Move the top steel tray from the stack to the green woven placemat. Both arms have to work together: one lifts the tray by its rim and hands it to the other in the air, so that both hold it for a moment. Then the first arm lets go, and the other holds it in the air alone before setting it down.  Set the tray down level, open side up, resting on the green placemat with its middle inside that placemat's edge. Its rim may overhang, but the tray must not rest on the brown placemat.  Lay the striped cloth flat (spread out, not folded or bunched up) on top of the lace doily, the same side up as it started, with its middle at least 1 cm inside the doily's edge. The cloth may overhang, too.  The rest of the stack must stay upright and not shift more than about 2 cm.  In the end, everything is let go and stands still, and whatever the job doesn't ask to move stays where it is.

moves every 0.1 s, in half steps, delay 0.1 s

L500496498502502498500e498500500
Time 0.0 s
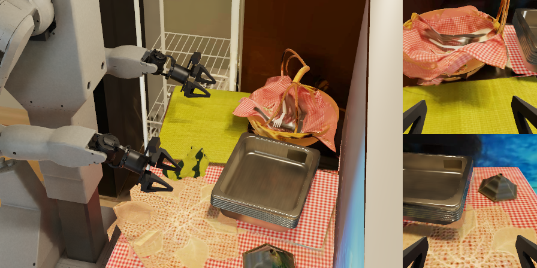C537 R484785571592534479478500403089e331777614 L512786692591535477476500403089e356777724

L493488489503508497500e494498501
L485474479506516492500e488494501
L474458469509522488500e481492498
L464450461515528484500e473488498
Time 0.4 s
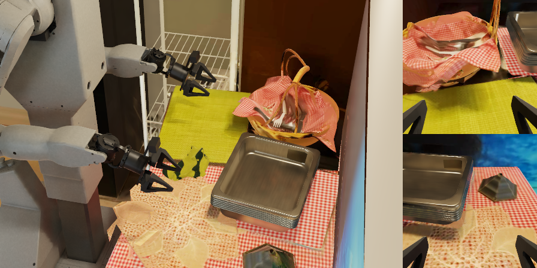C537 R484785571592534479478500403089e331777614 L511782689591532472469504405089e355777723

L455450455519532485500e470486496
L444450453523538484500e467484497
L434454453527540486500e464482496
L424464456534542488500e462480494
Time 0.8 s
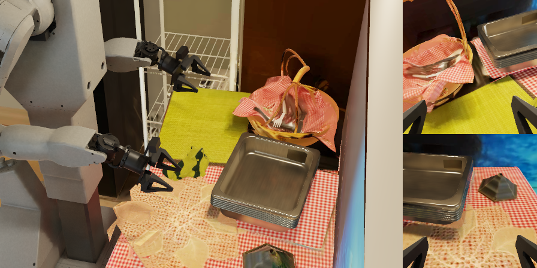C537 R484785571592534479478500403089e331777614 L503772680585527455449523417089e351775722

L417474459539544493500e461480492
L413484470542542497500e462478494
L410494484545538500500e462478494
L407506497546536506500e460476495
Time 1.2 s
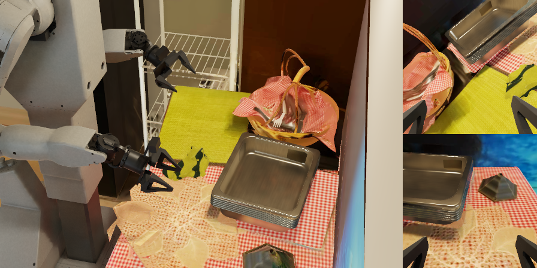C537 R484785571592534479478500403089e331777614 L485767672569541440428549451089e343771720

L409512513547532510500e461476492
L414516526548528512500e466478493
L420516535546522514500e468478495
L427514541543518517500e472480496
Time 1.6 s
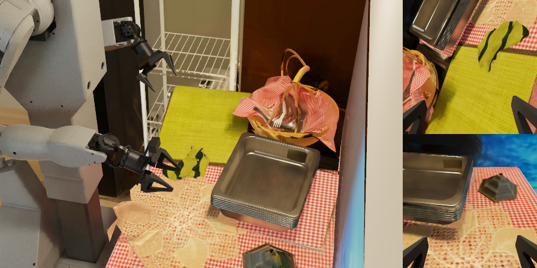C537 R484785571592534479478500403089e331777614 L470770676555563445418554481089e337768719

L436510543537514516500e477484497
L448506541530510514500e479484497
L458506532521506512500e481486498
L473502518512502508500e486488501
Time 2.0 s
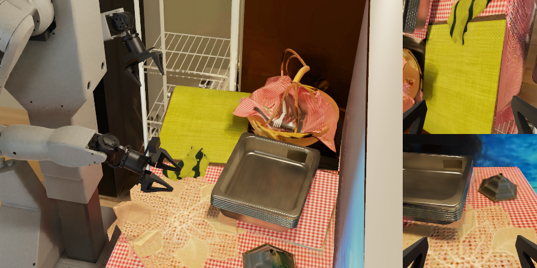C537 R484785571592534479478500403089e331777614 L459773684543580458412548501089e334765718

L485502507505500503500e490492502
L492502502
L492502500
L494500499
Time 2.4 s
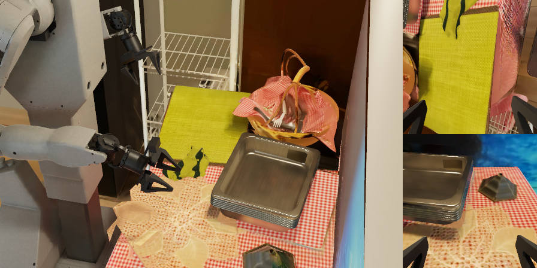C537 R484785571592534479478500403089e331777614 L457773686541582461411546503089e332764717

L496500501
L496502501
hold
R500504508498496502471
R500508516499490506471
R501516539497478513483
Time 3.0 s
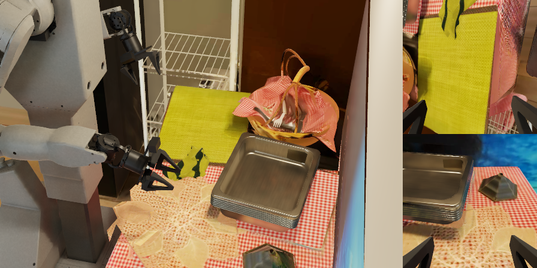C537 R484785572592535480479499402068e331777612 L456773686541582461411546503089e332764717

R501520551496468517500
R501528569493456524500
R499534576492450528500
R503534584491446531500
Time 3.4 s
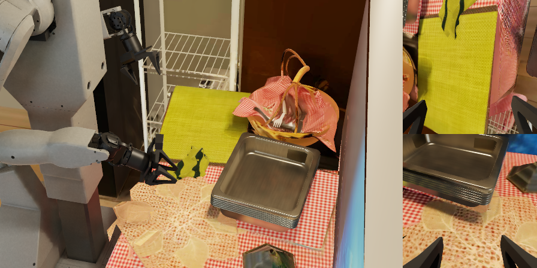C537 R484791584588548501503497400058e330777600 L456773686541582461411546503089e332764717

R503534584489444531500e548496358
R502538582489442531500e567492353
R503540584489440533500e590490352
R503542587488438536500e613486357
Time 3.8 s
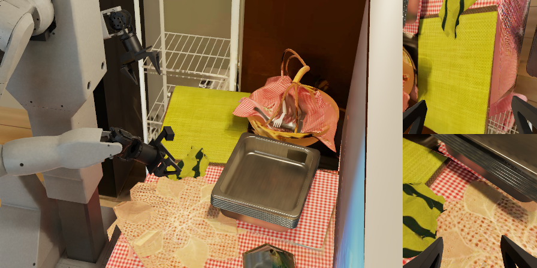C537 R483798602572564528538498407058e337776578 L456773686541582461411546503089e332764717

R505540587488436536500e635484365
R507536576489442531500e638482385
R506536572489444531500e641478400
R504530554489456525500e620480423
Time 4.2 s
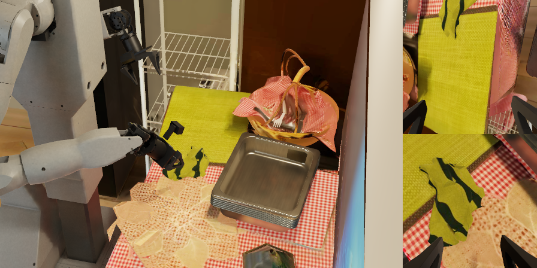C537 R483804616549575544564503423058e353774560 L456773686541582461411546503089e332764717

R506522537490464521500e601482440
R510512516492478512500e569486462
R514504497495492503500e536492479
R510498491
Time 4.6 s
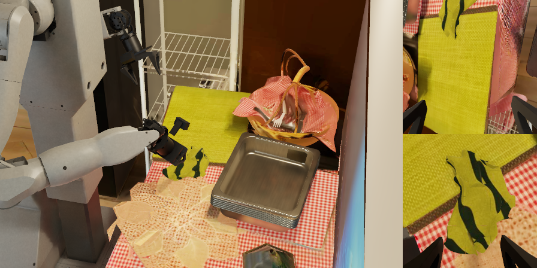C537 R483807623532581549577508436058e367773552 L456773686541582461411546503089e332764717

R499502496
hold
R498504500
hold
R498512500
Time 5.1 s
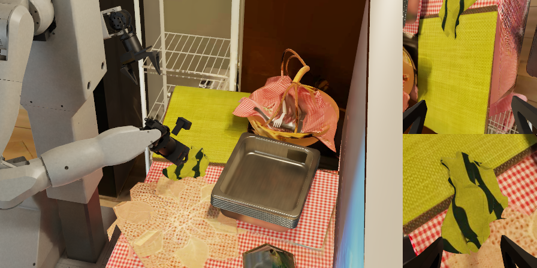C537 R484806622533581548577507436058e368772552 L456773686541582461411546503089e332764717

R498518500500498500500
R498540502500496500500
R498556502500494500500
R498558500
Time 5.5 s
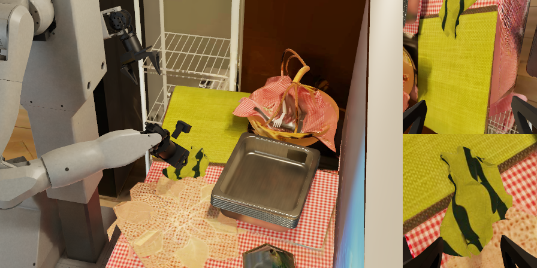C537 R484812622531581549578507438058e368772552 L456773686541582461411546503089e332764717

R500548500
R502538500
R501534504
R500530502
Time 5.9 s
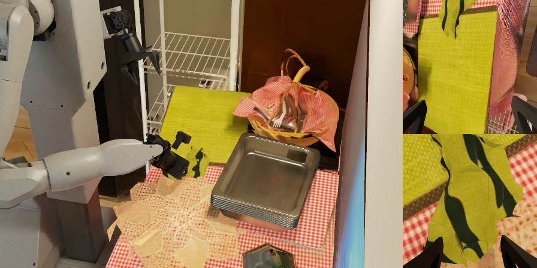C537 R483821622531582549578508438058e367773553 L456773686541582461411546503089e332764717

R500526502
R500514502
R500510500
R498510498
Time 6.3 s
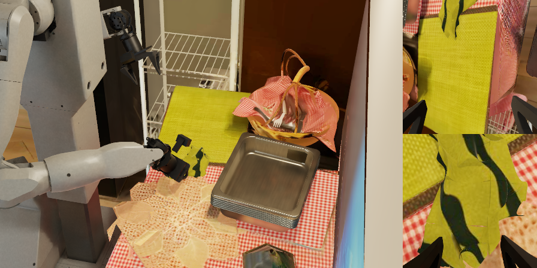C537 R484823622531581550579507439058e367773554 L456773686541582461411546503089e332764717

R498510498
R498510498
R498510498
R498508498
R497508497
R498508498
R498508498
R498508498
R497508497
R497506497
R497506497
R498508498
R498508498
R497508497498500502495
R497506497498500502495
R497506497498500500490
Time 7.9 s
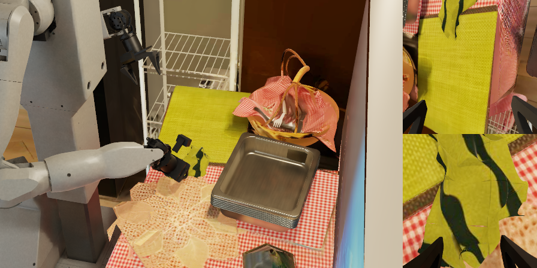C537 R484824623531581550579508439057e367774554 L456773686541582461411546503089e332764717

R499508496498500500490
R499506496498500500490
R497508497498500502490
R497508497498500502490
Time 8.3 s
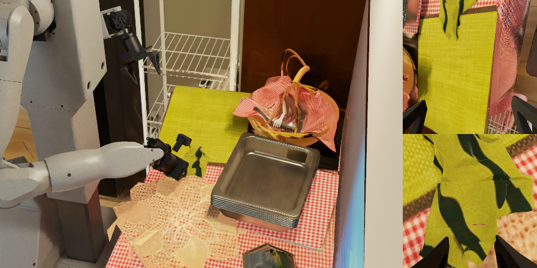C537 R484823623531580550579507439045e367774554 L456773686541582461411546503089e332764717

R495508497498500502490
R495508497498500502490
R495508497498500502490
R497510495497500503490
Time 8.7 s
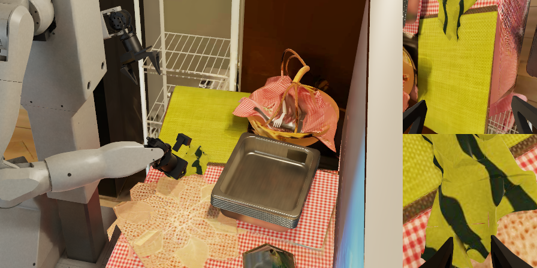C537 R484823623531580551579507439037e367774554 L456773686541582461411546503089e332764717

R497508495497500503495
R497508495498502502495
R497508495498502502495
R497508495498502502505
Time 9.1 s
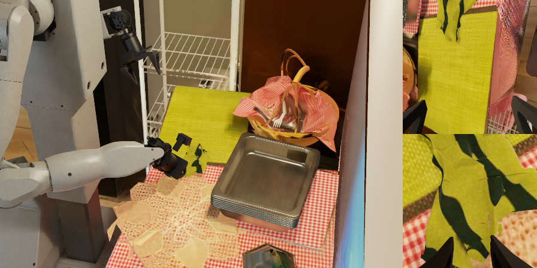C537 R484823624531581550579507439037e368774554 L456773686541582461411546503089e332764717

R496508493
R494510493
R496508493
R494508493
R494508493
R495508495
R496508493
R494508493
R494508493
R495508495
R494508493
R496496493
R494484493
R494450491
R498418492
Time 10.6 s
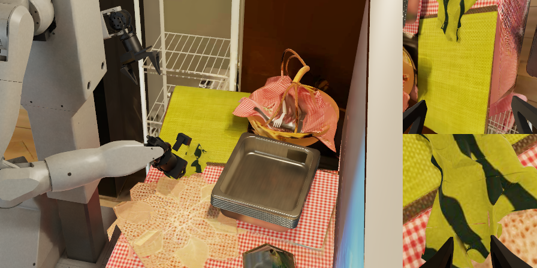C537 R483822623530582548578508438037e368773553 L456773686541582461411546503089e332764717

R505380495
R507360496
R508382461503480495500
R505416421501462496500
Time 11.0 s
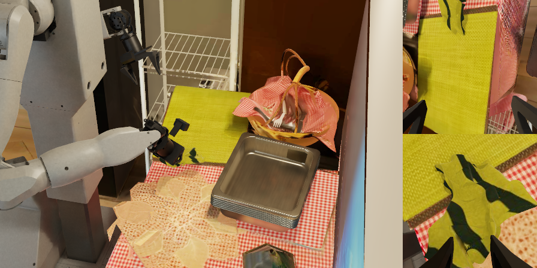C537 R481805622528582550579510440037e369769547 L456773686541582461411546503089e332764717

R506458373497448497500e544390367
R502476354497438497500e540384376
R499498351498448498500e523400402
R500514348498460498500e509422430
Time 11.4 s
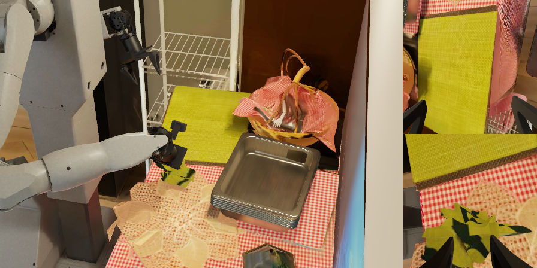C537 R480800602510581558595509470037e375754528 L456773686541582461411546503089e332764717

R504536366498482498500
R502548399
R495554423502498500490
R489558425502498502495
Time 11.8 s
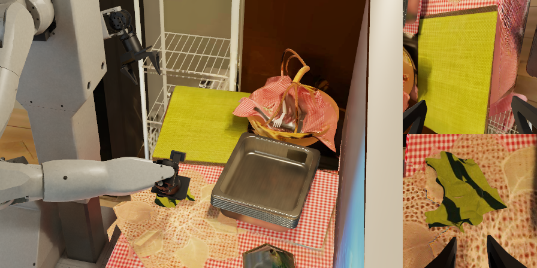C537 R482808579507582556597507477029e375745521 L456773686541582461411546503089e332764717

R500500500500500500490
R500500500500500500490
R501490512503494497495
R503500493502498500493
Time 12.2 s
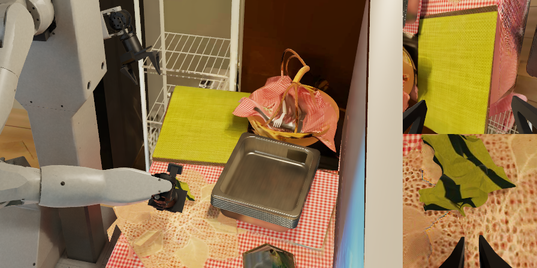C537 R480815575506583556597508477014e373745521 L456773686541582461411546503089e332764717

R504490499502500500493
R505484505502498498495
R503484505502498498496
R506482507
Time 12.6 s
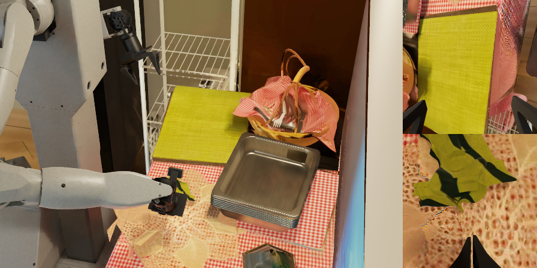C537 R480816574506583556597508477001e373746521 L456773686541582461411546503089e332764717

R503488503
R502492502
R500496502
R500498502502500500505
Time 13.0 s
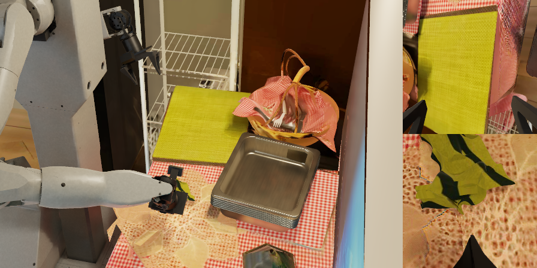C537 R480815574507582556597508477000e373746521 L456773686541582461411546503089e332764717

hold
hold
hold
hold
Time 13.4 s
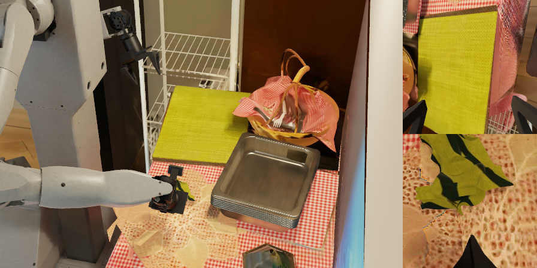C537 R480815574507582557597508477000e373746521 L456773686541582461411546503089e332764717

R500496508500494500540
R500492518500490500540
R502488528500486500540
R504484536502484498529
R504484536502484498517
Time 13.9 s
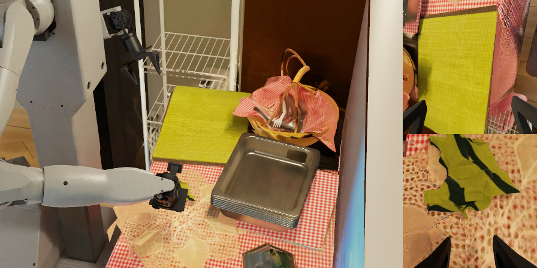C537 R480813578502582557599509485052e375746521 L456773686541582461411546503089e332764717

R503488530502486498507
R504494516500492498500
R504498507
hold
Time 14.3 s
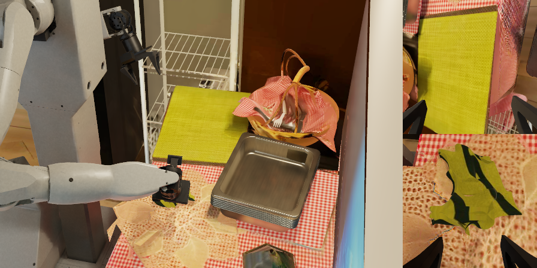C537 R480811582499581558599508491058e378747522 L456773686541582461411546503089e332764717

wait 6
R500502500504500499500
R500504500508500500500
R502510498518500500500
R505516493526500498500
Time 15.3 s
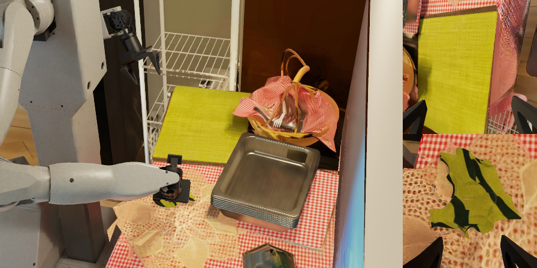C537 R480811583499579561600507493058e378748523 L456773686541582461411546503089e332764717

R500526492534500498500
R497530495540500497500
R499530496538500497500
R499528496533500499500
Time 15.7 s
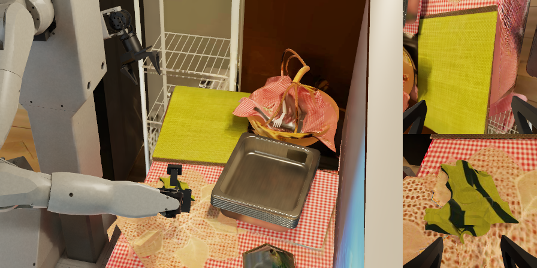C537 R481814582500562578600505496058e378752526 L456773686541582461411546503089e332764717

R502518498522500499500
R503510497514502499500
R502502498506502499500
hold
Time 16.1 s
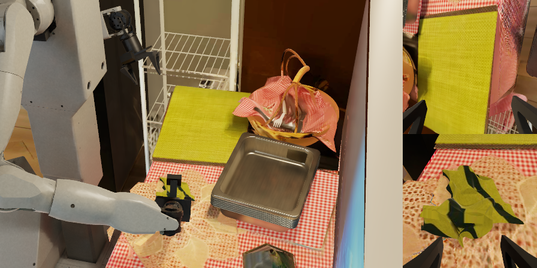C537 R481817582500551586600505497058e378756530 L456773686541582461411546503089e332764717

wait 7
R499506506
R499510513
R499516521
R499518523
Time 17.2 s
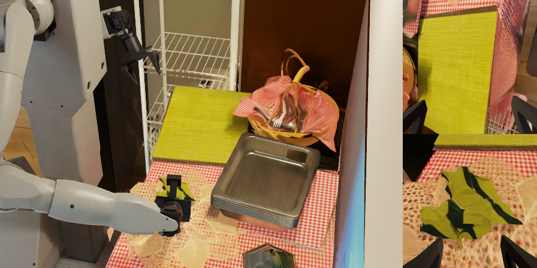C537 R481818582501550586600505496058e378756530 L456773686541582461411546503089e332764717

R498520525
R497518523
R499512513
R497508505
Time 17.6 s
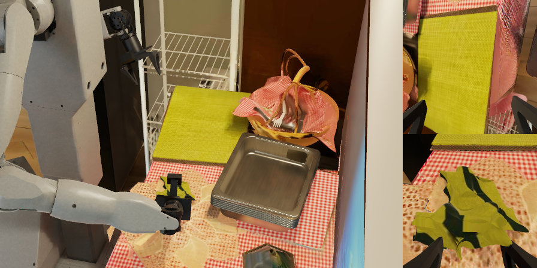C537 R482820586501550587600504497058e379758532 L456773686541582461411546503089e332764717

R498506500
R498506500
R498506500
R498506500
R498504502
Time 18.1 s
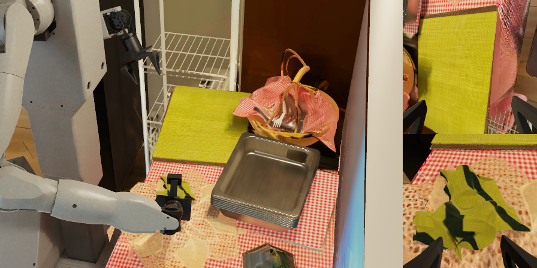C537 R481821586501550587600505497058e379758532 L456773686541582461411546503089e332764717

hold
hold
R500500500500498500495
R500500500500498500495
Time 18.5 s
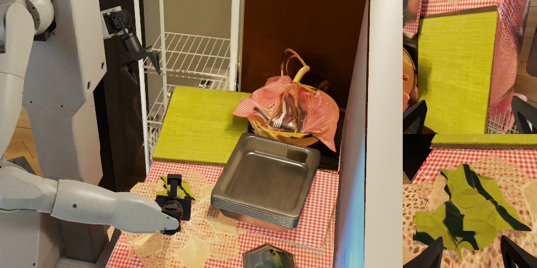C537 R481821586500550586600505497058e379758533 L456773686541582461411546503089e332764717

R500502500500500500490
R500502500500500502490
R500502500500500500490
R502502498500500500490
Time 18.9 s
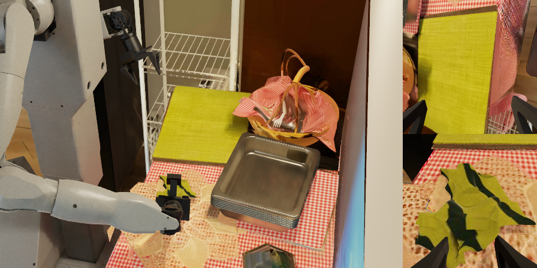C537 R481821587499550587600505498045e379758533 L456773686541582461411546503089e332764717

R500502498500500500490
R502500498500502500490
R500502498500502500490
R500500500500500500495
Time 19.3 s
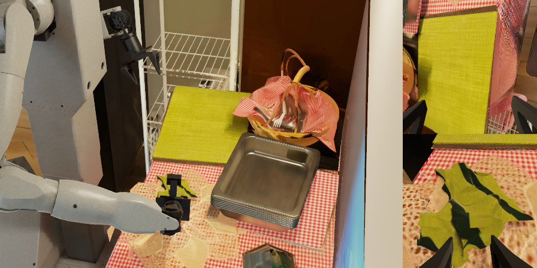C537 R481821587500550587600505497037e379758533 L456773686541582461411546503089e332764717

R502498498500500500495
R502498498500500500495
R500500498500500500505
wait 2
R500496498496500501500
R499494496492500500500
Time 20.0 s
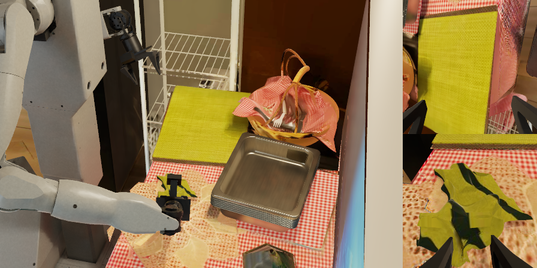C537 R481821587500550587600505497037e379758532 L456773686541582461411546503089e332764717

R500484492480498501500
R500476484472498502500
R499468476464498502500
R504456474459498501500
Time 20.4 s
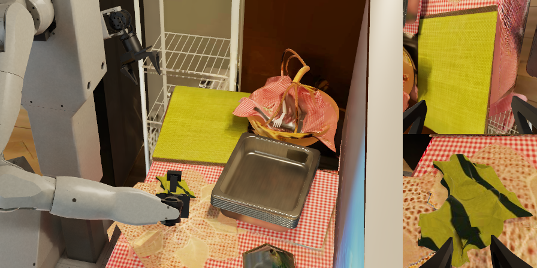C537 R480820585498563578600507496037e378755529 L456773686541582461411546503089e332764717

R505450476457496502500
R505448478457496502500
R505456476457496502500
R503464479459496501500
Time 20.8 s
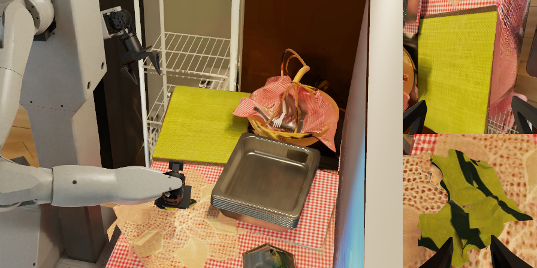C537 R481814579496584554599508494037e380748523 L456773686541582461411546503089e332764717

R505480470465498500500
R506490464473500500500
R504512456480502501500
R503528452482502502500
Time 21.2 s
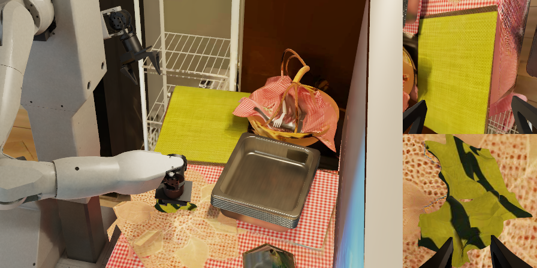C537 R481812572495594533599507493037e383743520 L456773686541582461411546503089e332764717

R499530461490502502500
R500522471496500501500
R502516475500500500490
R502516473500500500495
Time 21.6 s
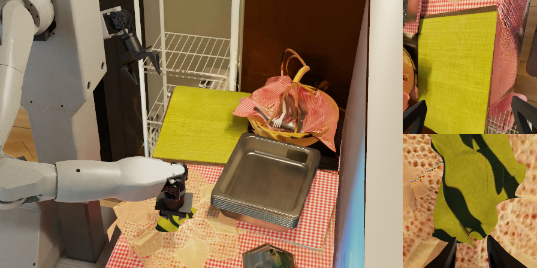C537 R482818564494596526599508492029e383743519 L456773686541582461411546503089e332764717

R500500500500500500490
R500500500500500500490
R501498504502498500495
R498500500502500500493
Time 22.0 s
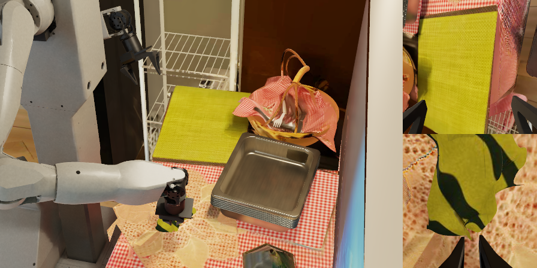C537 R482820560495597525599508491013e383743519 L456773686541582461411546503089e332764717

R499498504502500500493
R499496506502500500494
R500494508502498500496
R500494508
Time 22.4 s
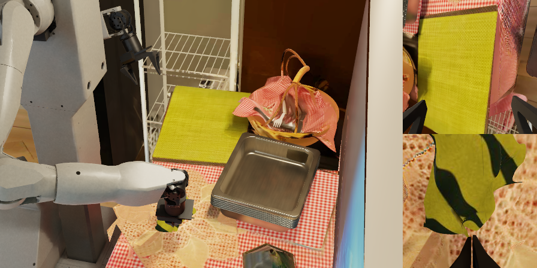C537 R482820560495597525599507491001e383743519 L456773686541582461411546503089e332764717

R499496506
R499498504
hold
R500498502500500500505
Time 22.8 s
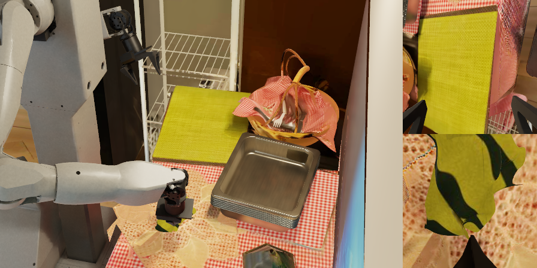C537 R482820561495596526599507491000e383743519 L456773686541582461411546503089e332764717

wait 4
R500488500500500500540
R500476498500500500540
R503442497500500500540
R507416494498502500533
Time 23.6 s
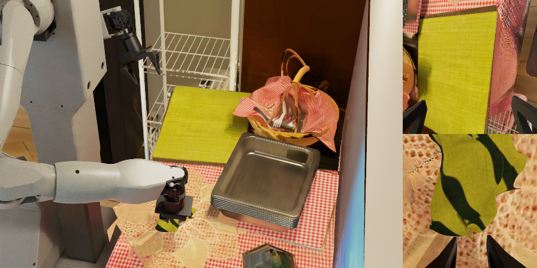C537 R481817562494596527599508492036e383742519 L456773686541582461411546503089e332764717

R540398522507518494520
R571396550516536488509
R589418574519540485500
R589440595522536489500
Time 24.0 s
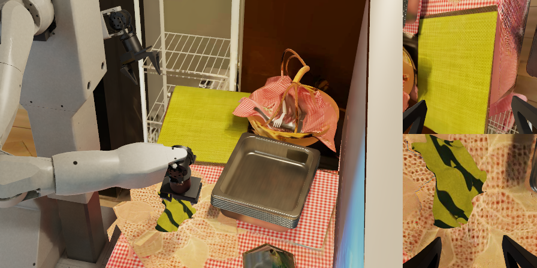C537 R490797565504595532597505475062e386740518 L456773686541582461411546503089e332764717

R595466603515520495500
R602482604505506497500
R602488590
R595482577
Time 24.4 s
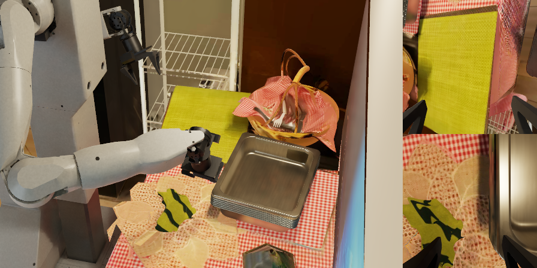C537 R507793585511592538593504464062e399748527 L456773686541582461411546503089e332764717

R566488548
R541496528e541514536
R519498510e517512521
R505504503
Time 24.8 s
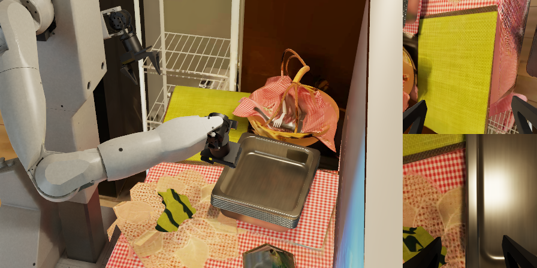C537 R519790594513591538593502464062e411751535 L456773686541582461411546503089e332764717

R498506500
R500504498
hold
R499502496
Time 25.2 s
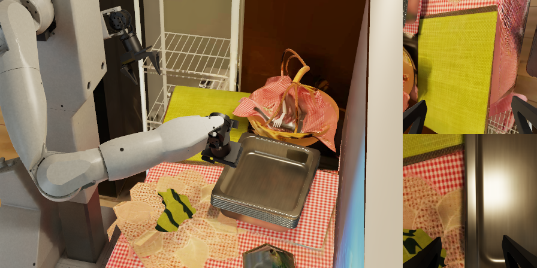C537 R519790594513591539593502464062e412752536 L456773686541582461411546503089e332764717

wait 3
R500510500500500500495
R500518502500500500495
R501534504500500500490
R499546506500500500490
R497550507500500500491
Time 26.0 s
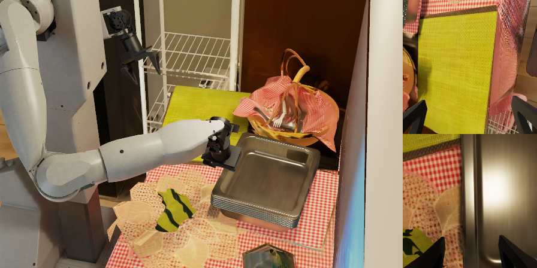C537 R520795593513592538593502463049e411754538 L456773686541582461411546503089e332764717

R497550505
R497548505
R497546505
R497538507
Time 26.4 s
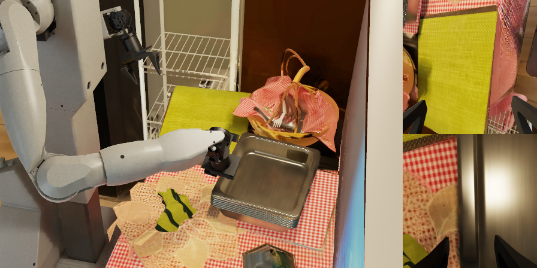C537 R520804594513592538593502463046e409757540 L456773686541582461411546503089e332764717

R497532505e494518518
R499518504e497514515
R499508506
R499500506
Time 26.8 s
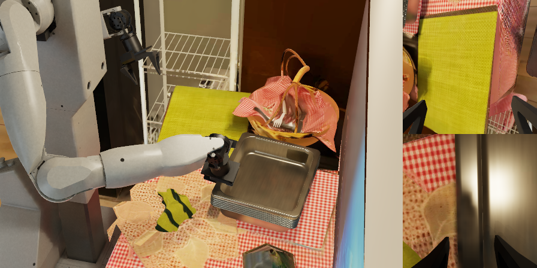C537 R519809594513592538593502463046e409759542 L456773686541582461411546503089e332764717

hold
R500498502502498500495
R500498502502498500495
R500500500500500500492
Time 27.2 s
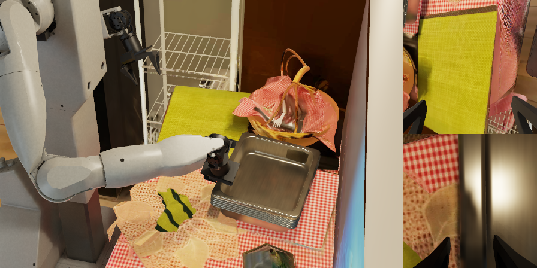C537 R519809594512592538593502464042e409759542 L456773686541582461411546503089e332764717

R500498500500500500492
R500498500500500500492
R500500500500500500492
R500500500500500500492
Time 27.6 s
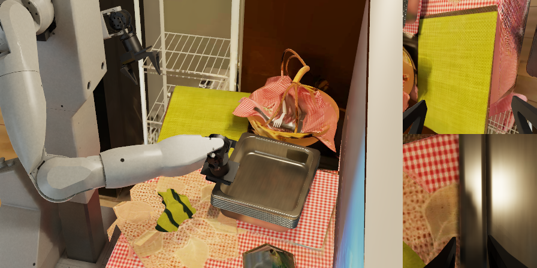C537 R519809594512592538593503464030e409759542 L456773686541582461411546503089e332764717

R498500502500500500492
R498500500500500502492
R498500500500500502492
R498500500500500500492
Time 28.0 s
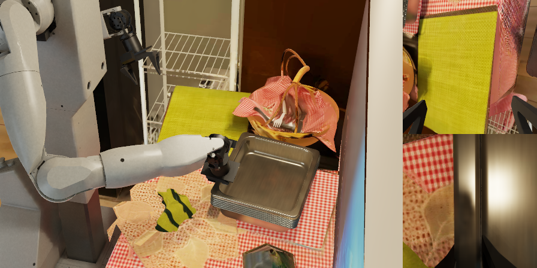C537 R519809594513592538593502463019e409759542 L456773686541582461411546503089e332764717

R496502501500500502495
R498500500500500502495
R500498500500500500506
hold
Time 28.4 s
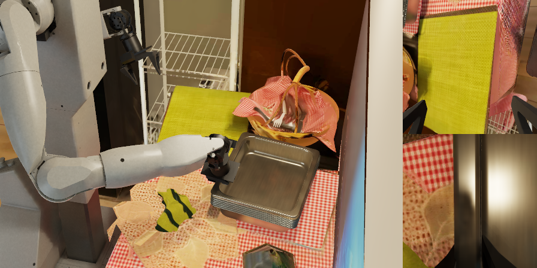C537 R519809594513592538593502463019e409759542 L456773686541582461411546503089e332764717

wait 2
R502488500
R502476500
R504456499
R510440500
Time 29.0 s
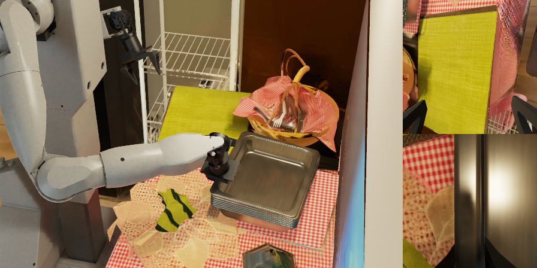C537 R518807595511592538593504463019e409759542 L456773686541582461411546503089e332764717

R518440496496498484500
R522450497492498473500
R524462497487498462500
R523472495486498458500
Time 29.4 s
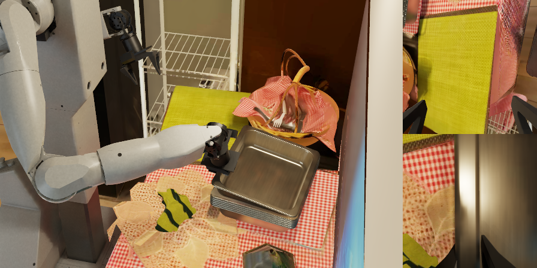C537 R521799594520592534593494463019e408757540 L456773686541582461411546503089e332764717

R518478496490498465500
R510488498493498477500e477514507
R510488498495498489500e490510509
R510486500498500492500
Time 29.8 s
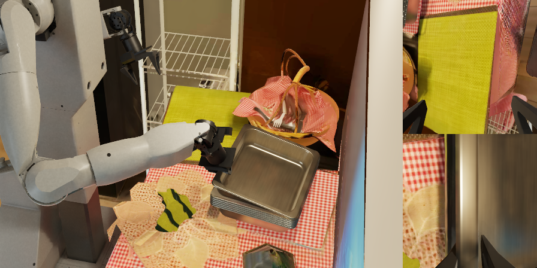C537 R522797592534589529590477464018e402759539 L456773686541582461411546503089e332764717

R511486504501500494500
R511486502501500494500
R511486502499500494500
R511488502499500494500
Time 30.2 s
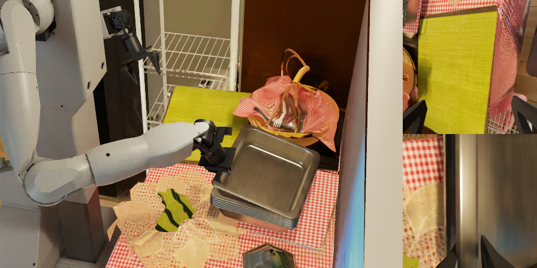C537 R522797592535589528590476464018e402760540 L456773686541582461411546503089e332764717

R511490502
R508490500
R506492501
R504494499
R504494499
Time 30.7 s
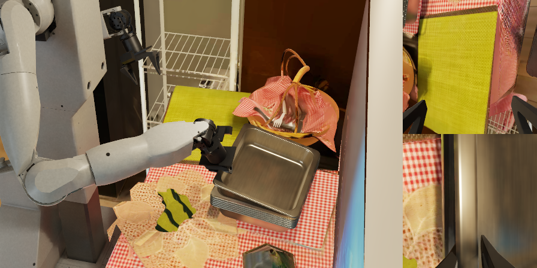C537 R523797592536589528590475464018e402760540 L456773686541582461411546503089e332764717

R502496500
R502496500
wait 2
R502498498500500500490 L500500500500500500465
L500500500500500500465
L500500500500500500478
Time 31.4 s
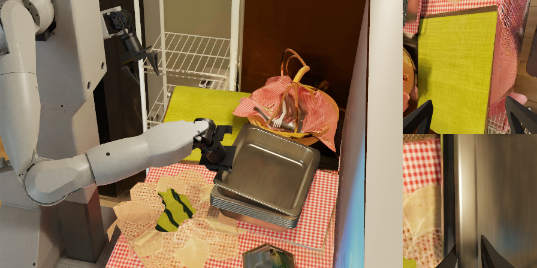C537 R523796593537589528590474465018e402760540 L456773686541582461411546503066e332764717

hold
hold
hold
hold
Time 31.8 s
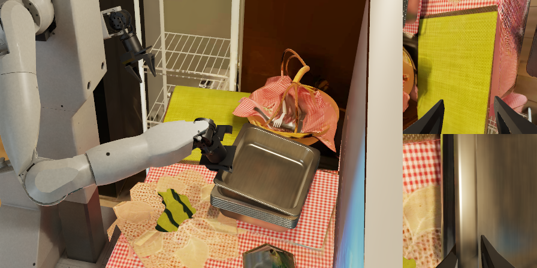C537 R523796593537589528590474465018e402760540 L456773686541582461411546503052e332764718

hold
R502492500499500496490
R502480498498500492490
R502452500494500483490 Le509500555
R502432500491500477490 Le511500565
R461440509492496481490 Le512500561
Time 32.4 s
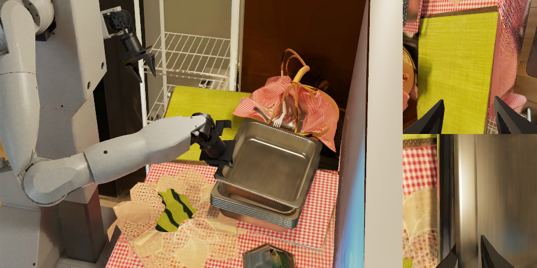C537 R524790593543586527588467465018e400759538 L456773686541582461411546503052e332764719

R424456517495494487490
R380490529497490497490e404502475 L501498496
R360514536498488500490e391502480
R349524538498488502490 Le508500533
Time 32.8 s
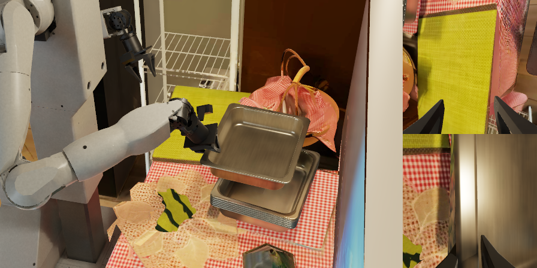C537 R511779596550583526586458470018e390757533 L456773686541583462411546504052e333763726

R338522547498486502490e377484475 Le508500533
R339512543498486500490e375476473
R339510539498488498490e373466474
R331516542498486500490e369456474
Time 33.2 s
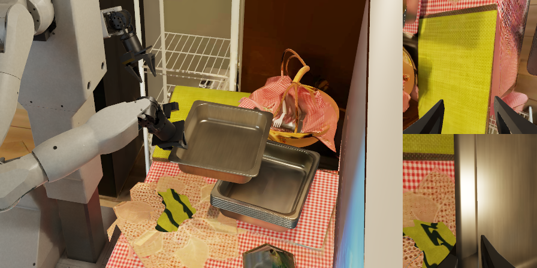C537 R487782603547583530588459477018e371755530 L456773686541583461411546505052e334763729

R317518554498482500490e365446473
R325534577498476500490e380458488
R334546599500470498490e398472501
R377552637502472498490e448528541
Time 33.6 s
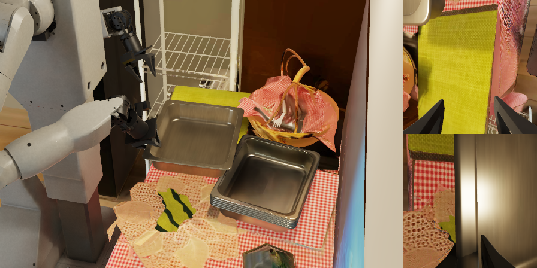C537 R466784609546583531589456485018e357751528 L457773686541583461411546504052e334763729

R426552660502478502490e499578578
R482528646504490501490
R531500616503500493490e547594600
R542490575502504489490e533570581
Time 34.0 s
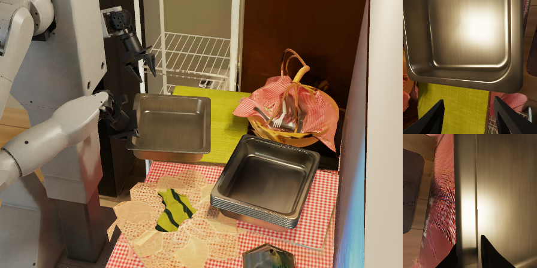C537 R451794634538585537591460497018e354760538 L456773686541582461411546504052e334763729

R518498560e513548565
R495504540
R490504519
R495502505
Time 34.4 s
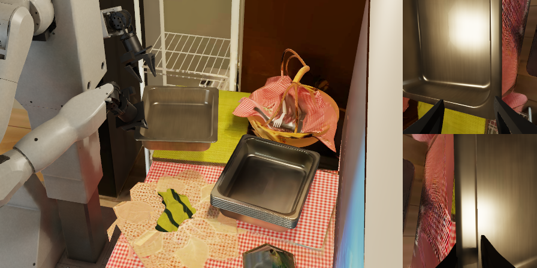C537 R456793643541583537590457496018e358769548 L456773686541582461411546504052e334763729

hold
R497500505
R495500505
R497500505
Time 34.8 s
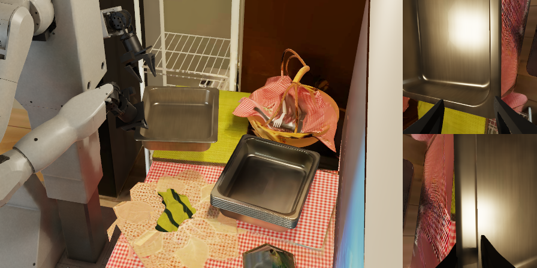C537 R456793643542583537590457495018e358769548 L456773686541582461411546504052e334763729

R497500505
hold
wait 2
L495510495
L491520490500502502500
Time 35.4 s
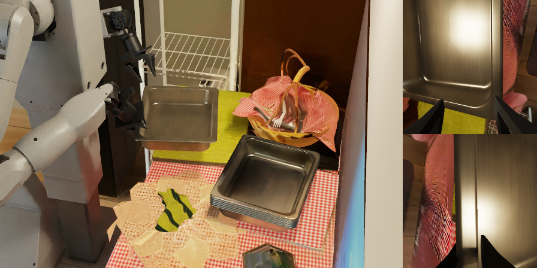C537 R455793643542583537590457495018e357769548 L457773686542582461412546503052e333763729

L479546480501504506500
L476564475503502505500
L481570478501502506500
L493564487
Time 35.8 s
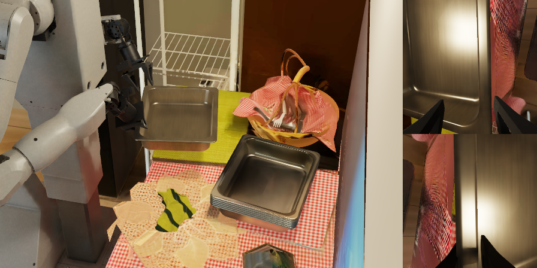C537 R455793643542583537590457495018e357769548 L453781681539583460411545505052e330760729

L511554495
L520550498e521516510
L520540498e523518511
L518532498
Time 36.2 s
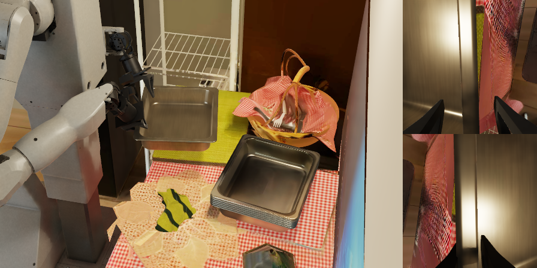C537 R455793643542583537590457495018e357769548 L455791680538583460410544505052e330760728

L508516500
L506506501
hold
hold
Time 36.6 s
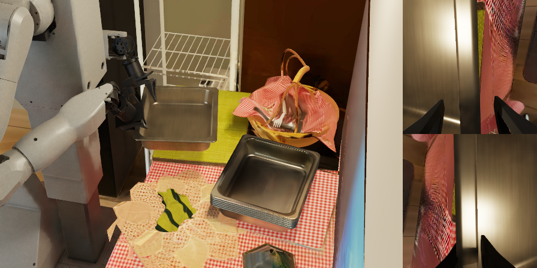C537 R455793643542583537590457495018e357769548 L456794680538584461410543505052e331761729

hold
L502500500502502500460
L500500500500500500460
L502500500500500500461
L498502500500500502482
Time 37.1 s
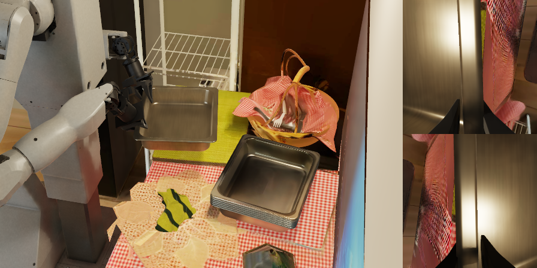C537 R455793643542583537590457495018e357769548 L457794680539583460410544505018e332762729

L500500500502502500483
L500500500500500500483
L500500500500500500483
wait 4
R500500498500500500532
R500500500500500500532
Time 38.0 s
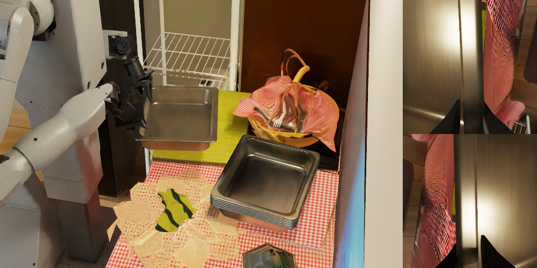C537 R456793643542583537590456495021e357769548 L457794680538583461410544505018e332762729

R498504498498500502525
R495512497499500504506 L505492497
R495512495 L505488497
R495510497 L505490497
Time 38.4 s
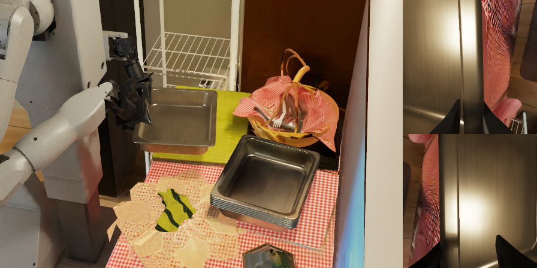C537 R456791644543582538589455495048e358769548 L456796681536585462409542506018e332762729

R496508499 L503492497
R496508499 L503494497
R496506499 L502494498
R496502501 L502496498
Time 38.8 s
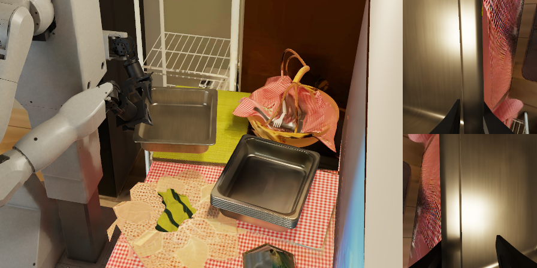C537 R456792644543582537589455495049e358769548 L456795680537584462410543505018e332761730

hold
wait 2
R497492497
R494484493
R488464482
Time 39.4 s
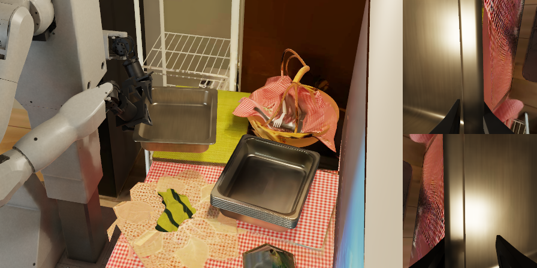C537 R456792644543582538590456495049e357769548 L456795680538584461410543505018e332761730

R484446473e477492497
R480436447e462480484 L502504510
R477436434 L504510520500502502490
R480454414 L509526547503506503490
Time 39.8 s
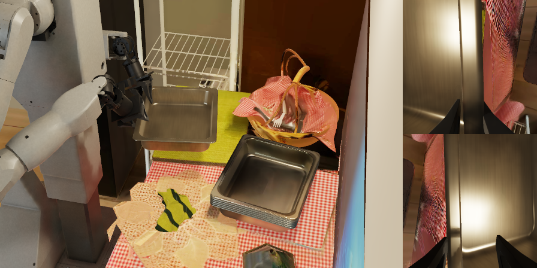C537 R453781636543582538590456494049e353765544 L457795680538583460410543505018e332761730

R486478394 L513536567503508503490
R488494404e439432448 L519542582502510502490
R479502427e445442463 L521544583500510502490
R484500458 L525542583501510504490
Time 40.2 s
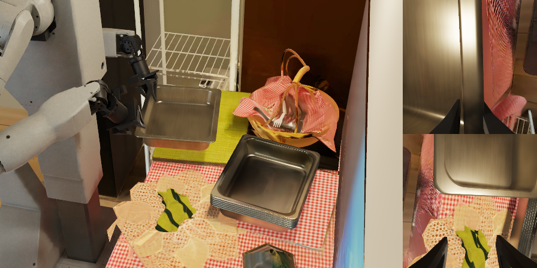C537 R453775616544582537589455495049e345753533 L460801693535584458410542510018e335762737

R488502474 L529542582501510504490
R493502487 L544532574500506502490e543524519
R499500496 L554524568e548530505
L558518557
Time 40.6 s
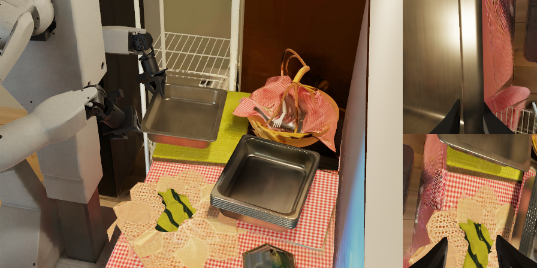C537 R451775612543582537589456495049e340748530 L467809711530586458409540515018e343764746

L555514545
L536520533
L522526524
L507530511
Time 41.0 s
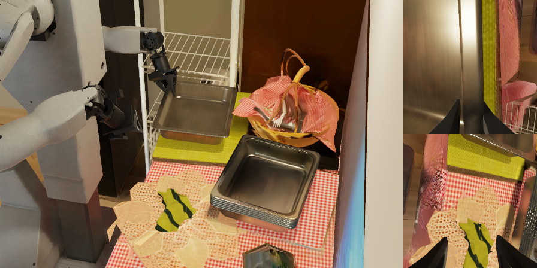C537 R451775612543582537590456495049e340748530 L475812717531585457410541515018e349768747

L501530506e502508483
L501528504e499508480
L498528500
L495522505
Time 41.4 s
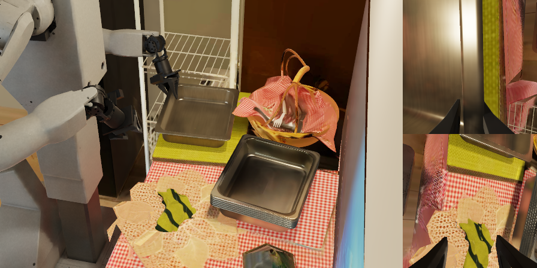C537 R451775612543582537590456495049e340748530 L477815717533584456411542515018e350769745

L490518509
L490516509503500505490
L490516509503500505490
L490516509503500505490
L490516510503500505490
L490514509
L492512508
L493510506
L493510506
L493508504
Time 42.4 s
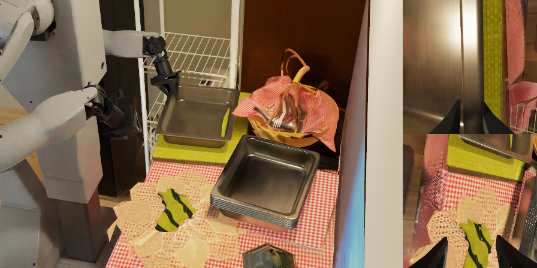C537 R451775612543582538589456495049e340748530 L477816717533583456411543515018e350769745

L495506503
L497506503
L497504503
L497504503
L497504503
L497504503
L497504503
L496504501
L497502503
L498502502
L498502500
hold
L498502502500500502537
L498502502500500502537
L502498500500498498531
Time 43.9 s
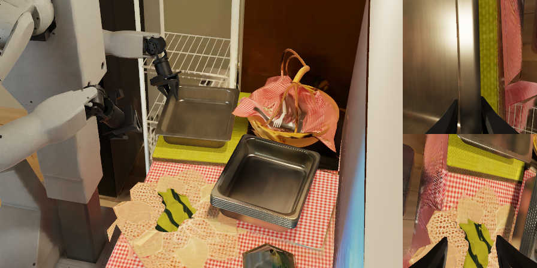C537 R451775612543582538589456495049e340748530 L475818718530585457410540516033e351769745

L514482491494498493510
L514480489496500493500
L509488494
L507492496
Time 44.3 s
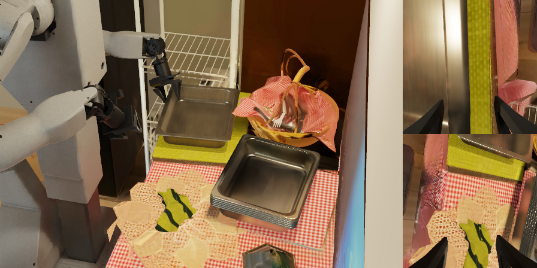C537 R451775612543582538589456495049e340748530 L475818718530585457410540516053e350769745

L503498497
hold
L498488500
L490480502
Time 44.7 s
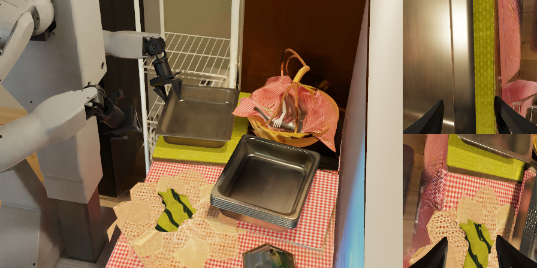C537 R451775612543582538589456495049e340748530 L476818718531585457410541515053e350769745

L476454503
L461436507
L454426506
L456426504e461482482
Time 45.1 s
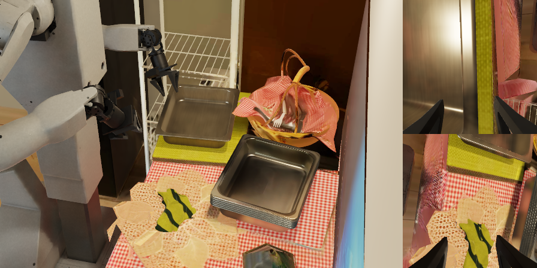C537 R451775612543582538589456495049e340748530 L472807718532584457411542516053e346767745

L466448504e473494471
L477466499
L488488494
L492498500e496500491
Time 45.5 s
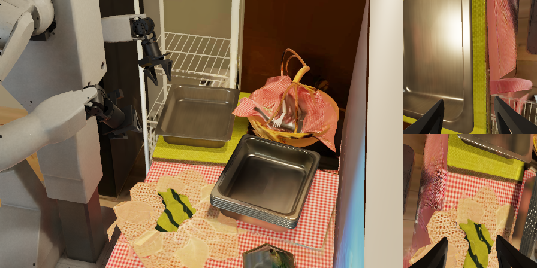C537 R451775612543582538589456495049e340748530 L467798719532584457410542514053e341765742

L497502503
hold
hold
hold
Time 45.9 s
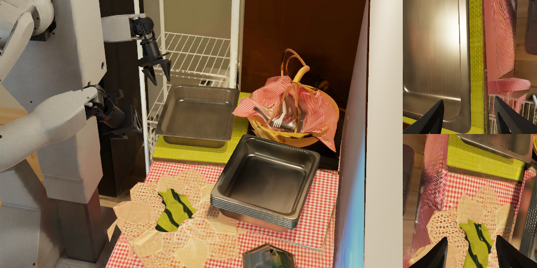C537 R451775612543582538589456495049e340748530 L466798719532584457410541515053e341765742

hold
hold
hold
hold
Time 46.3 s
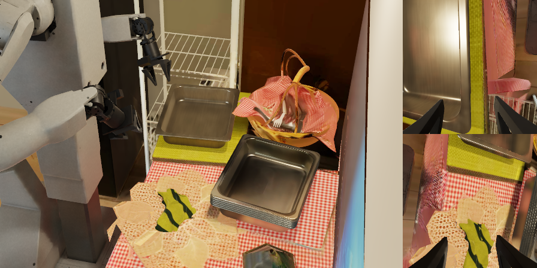C537 R451775612543582538589456495049e340748530 L466798719532584457410541515053e341765742

hold
hold
hold
hold
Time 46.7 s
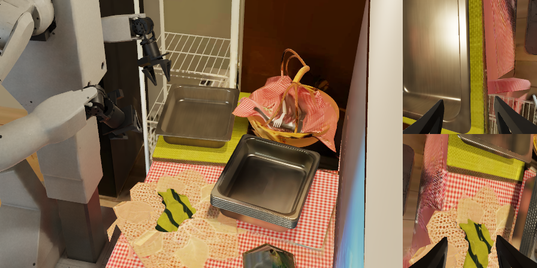C537 R451775612543582538589456495049e340748530 L466798719532584457410541515053e341765742

hold
hold
hold
hold
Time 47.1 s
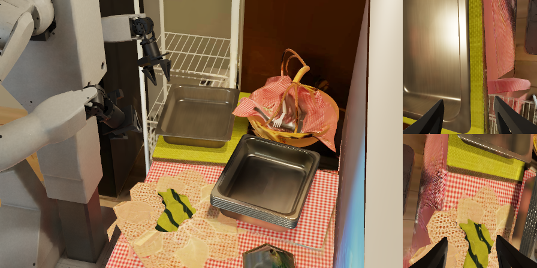C537 R451775612543582538589456495049e340748530 L466798719532584457410541515053e341765742

done
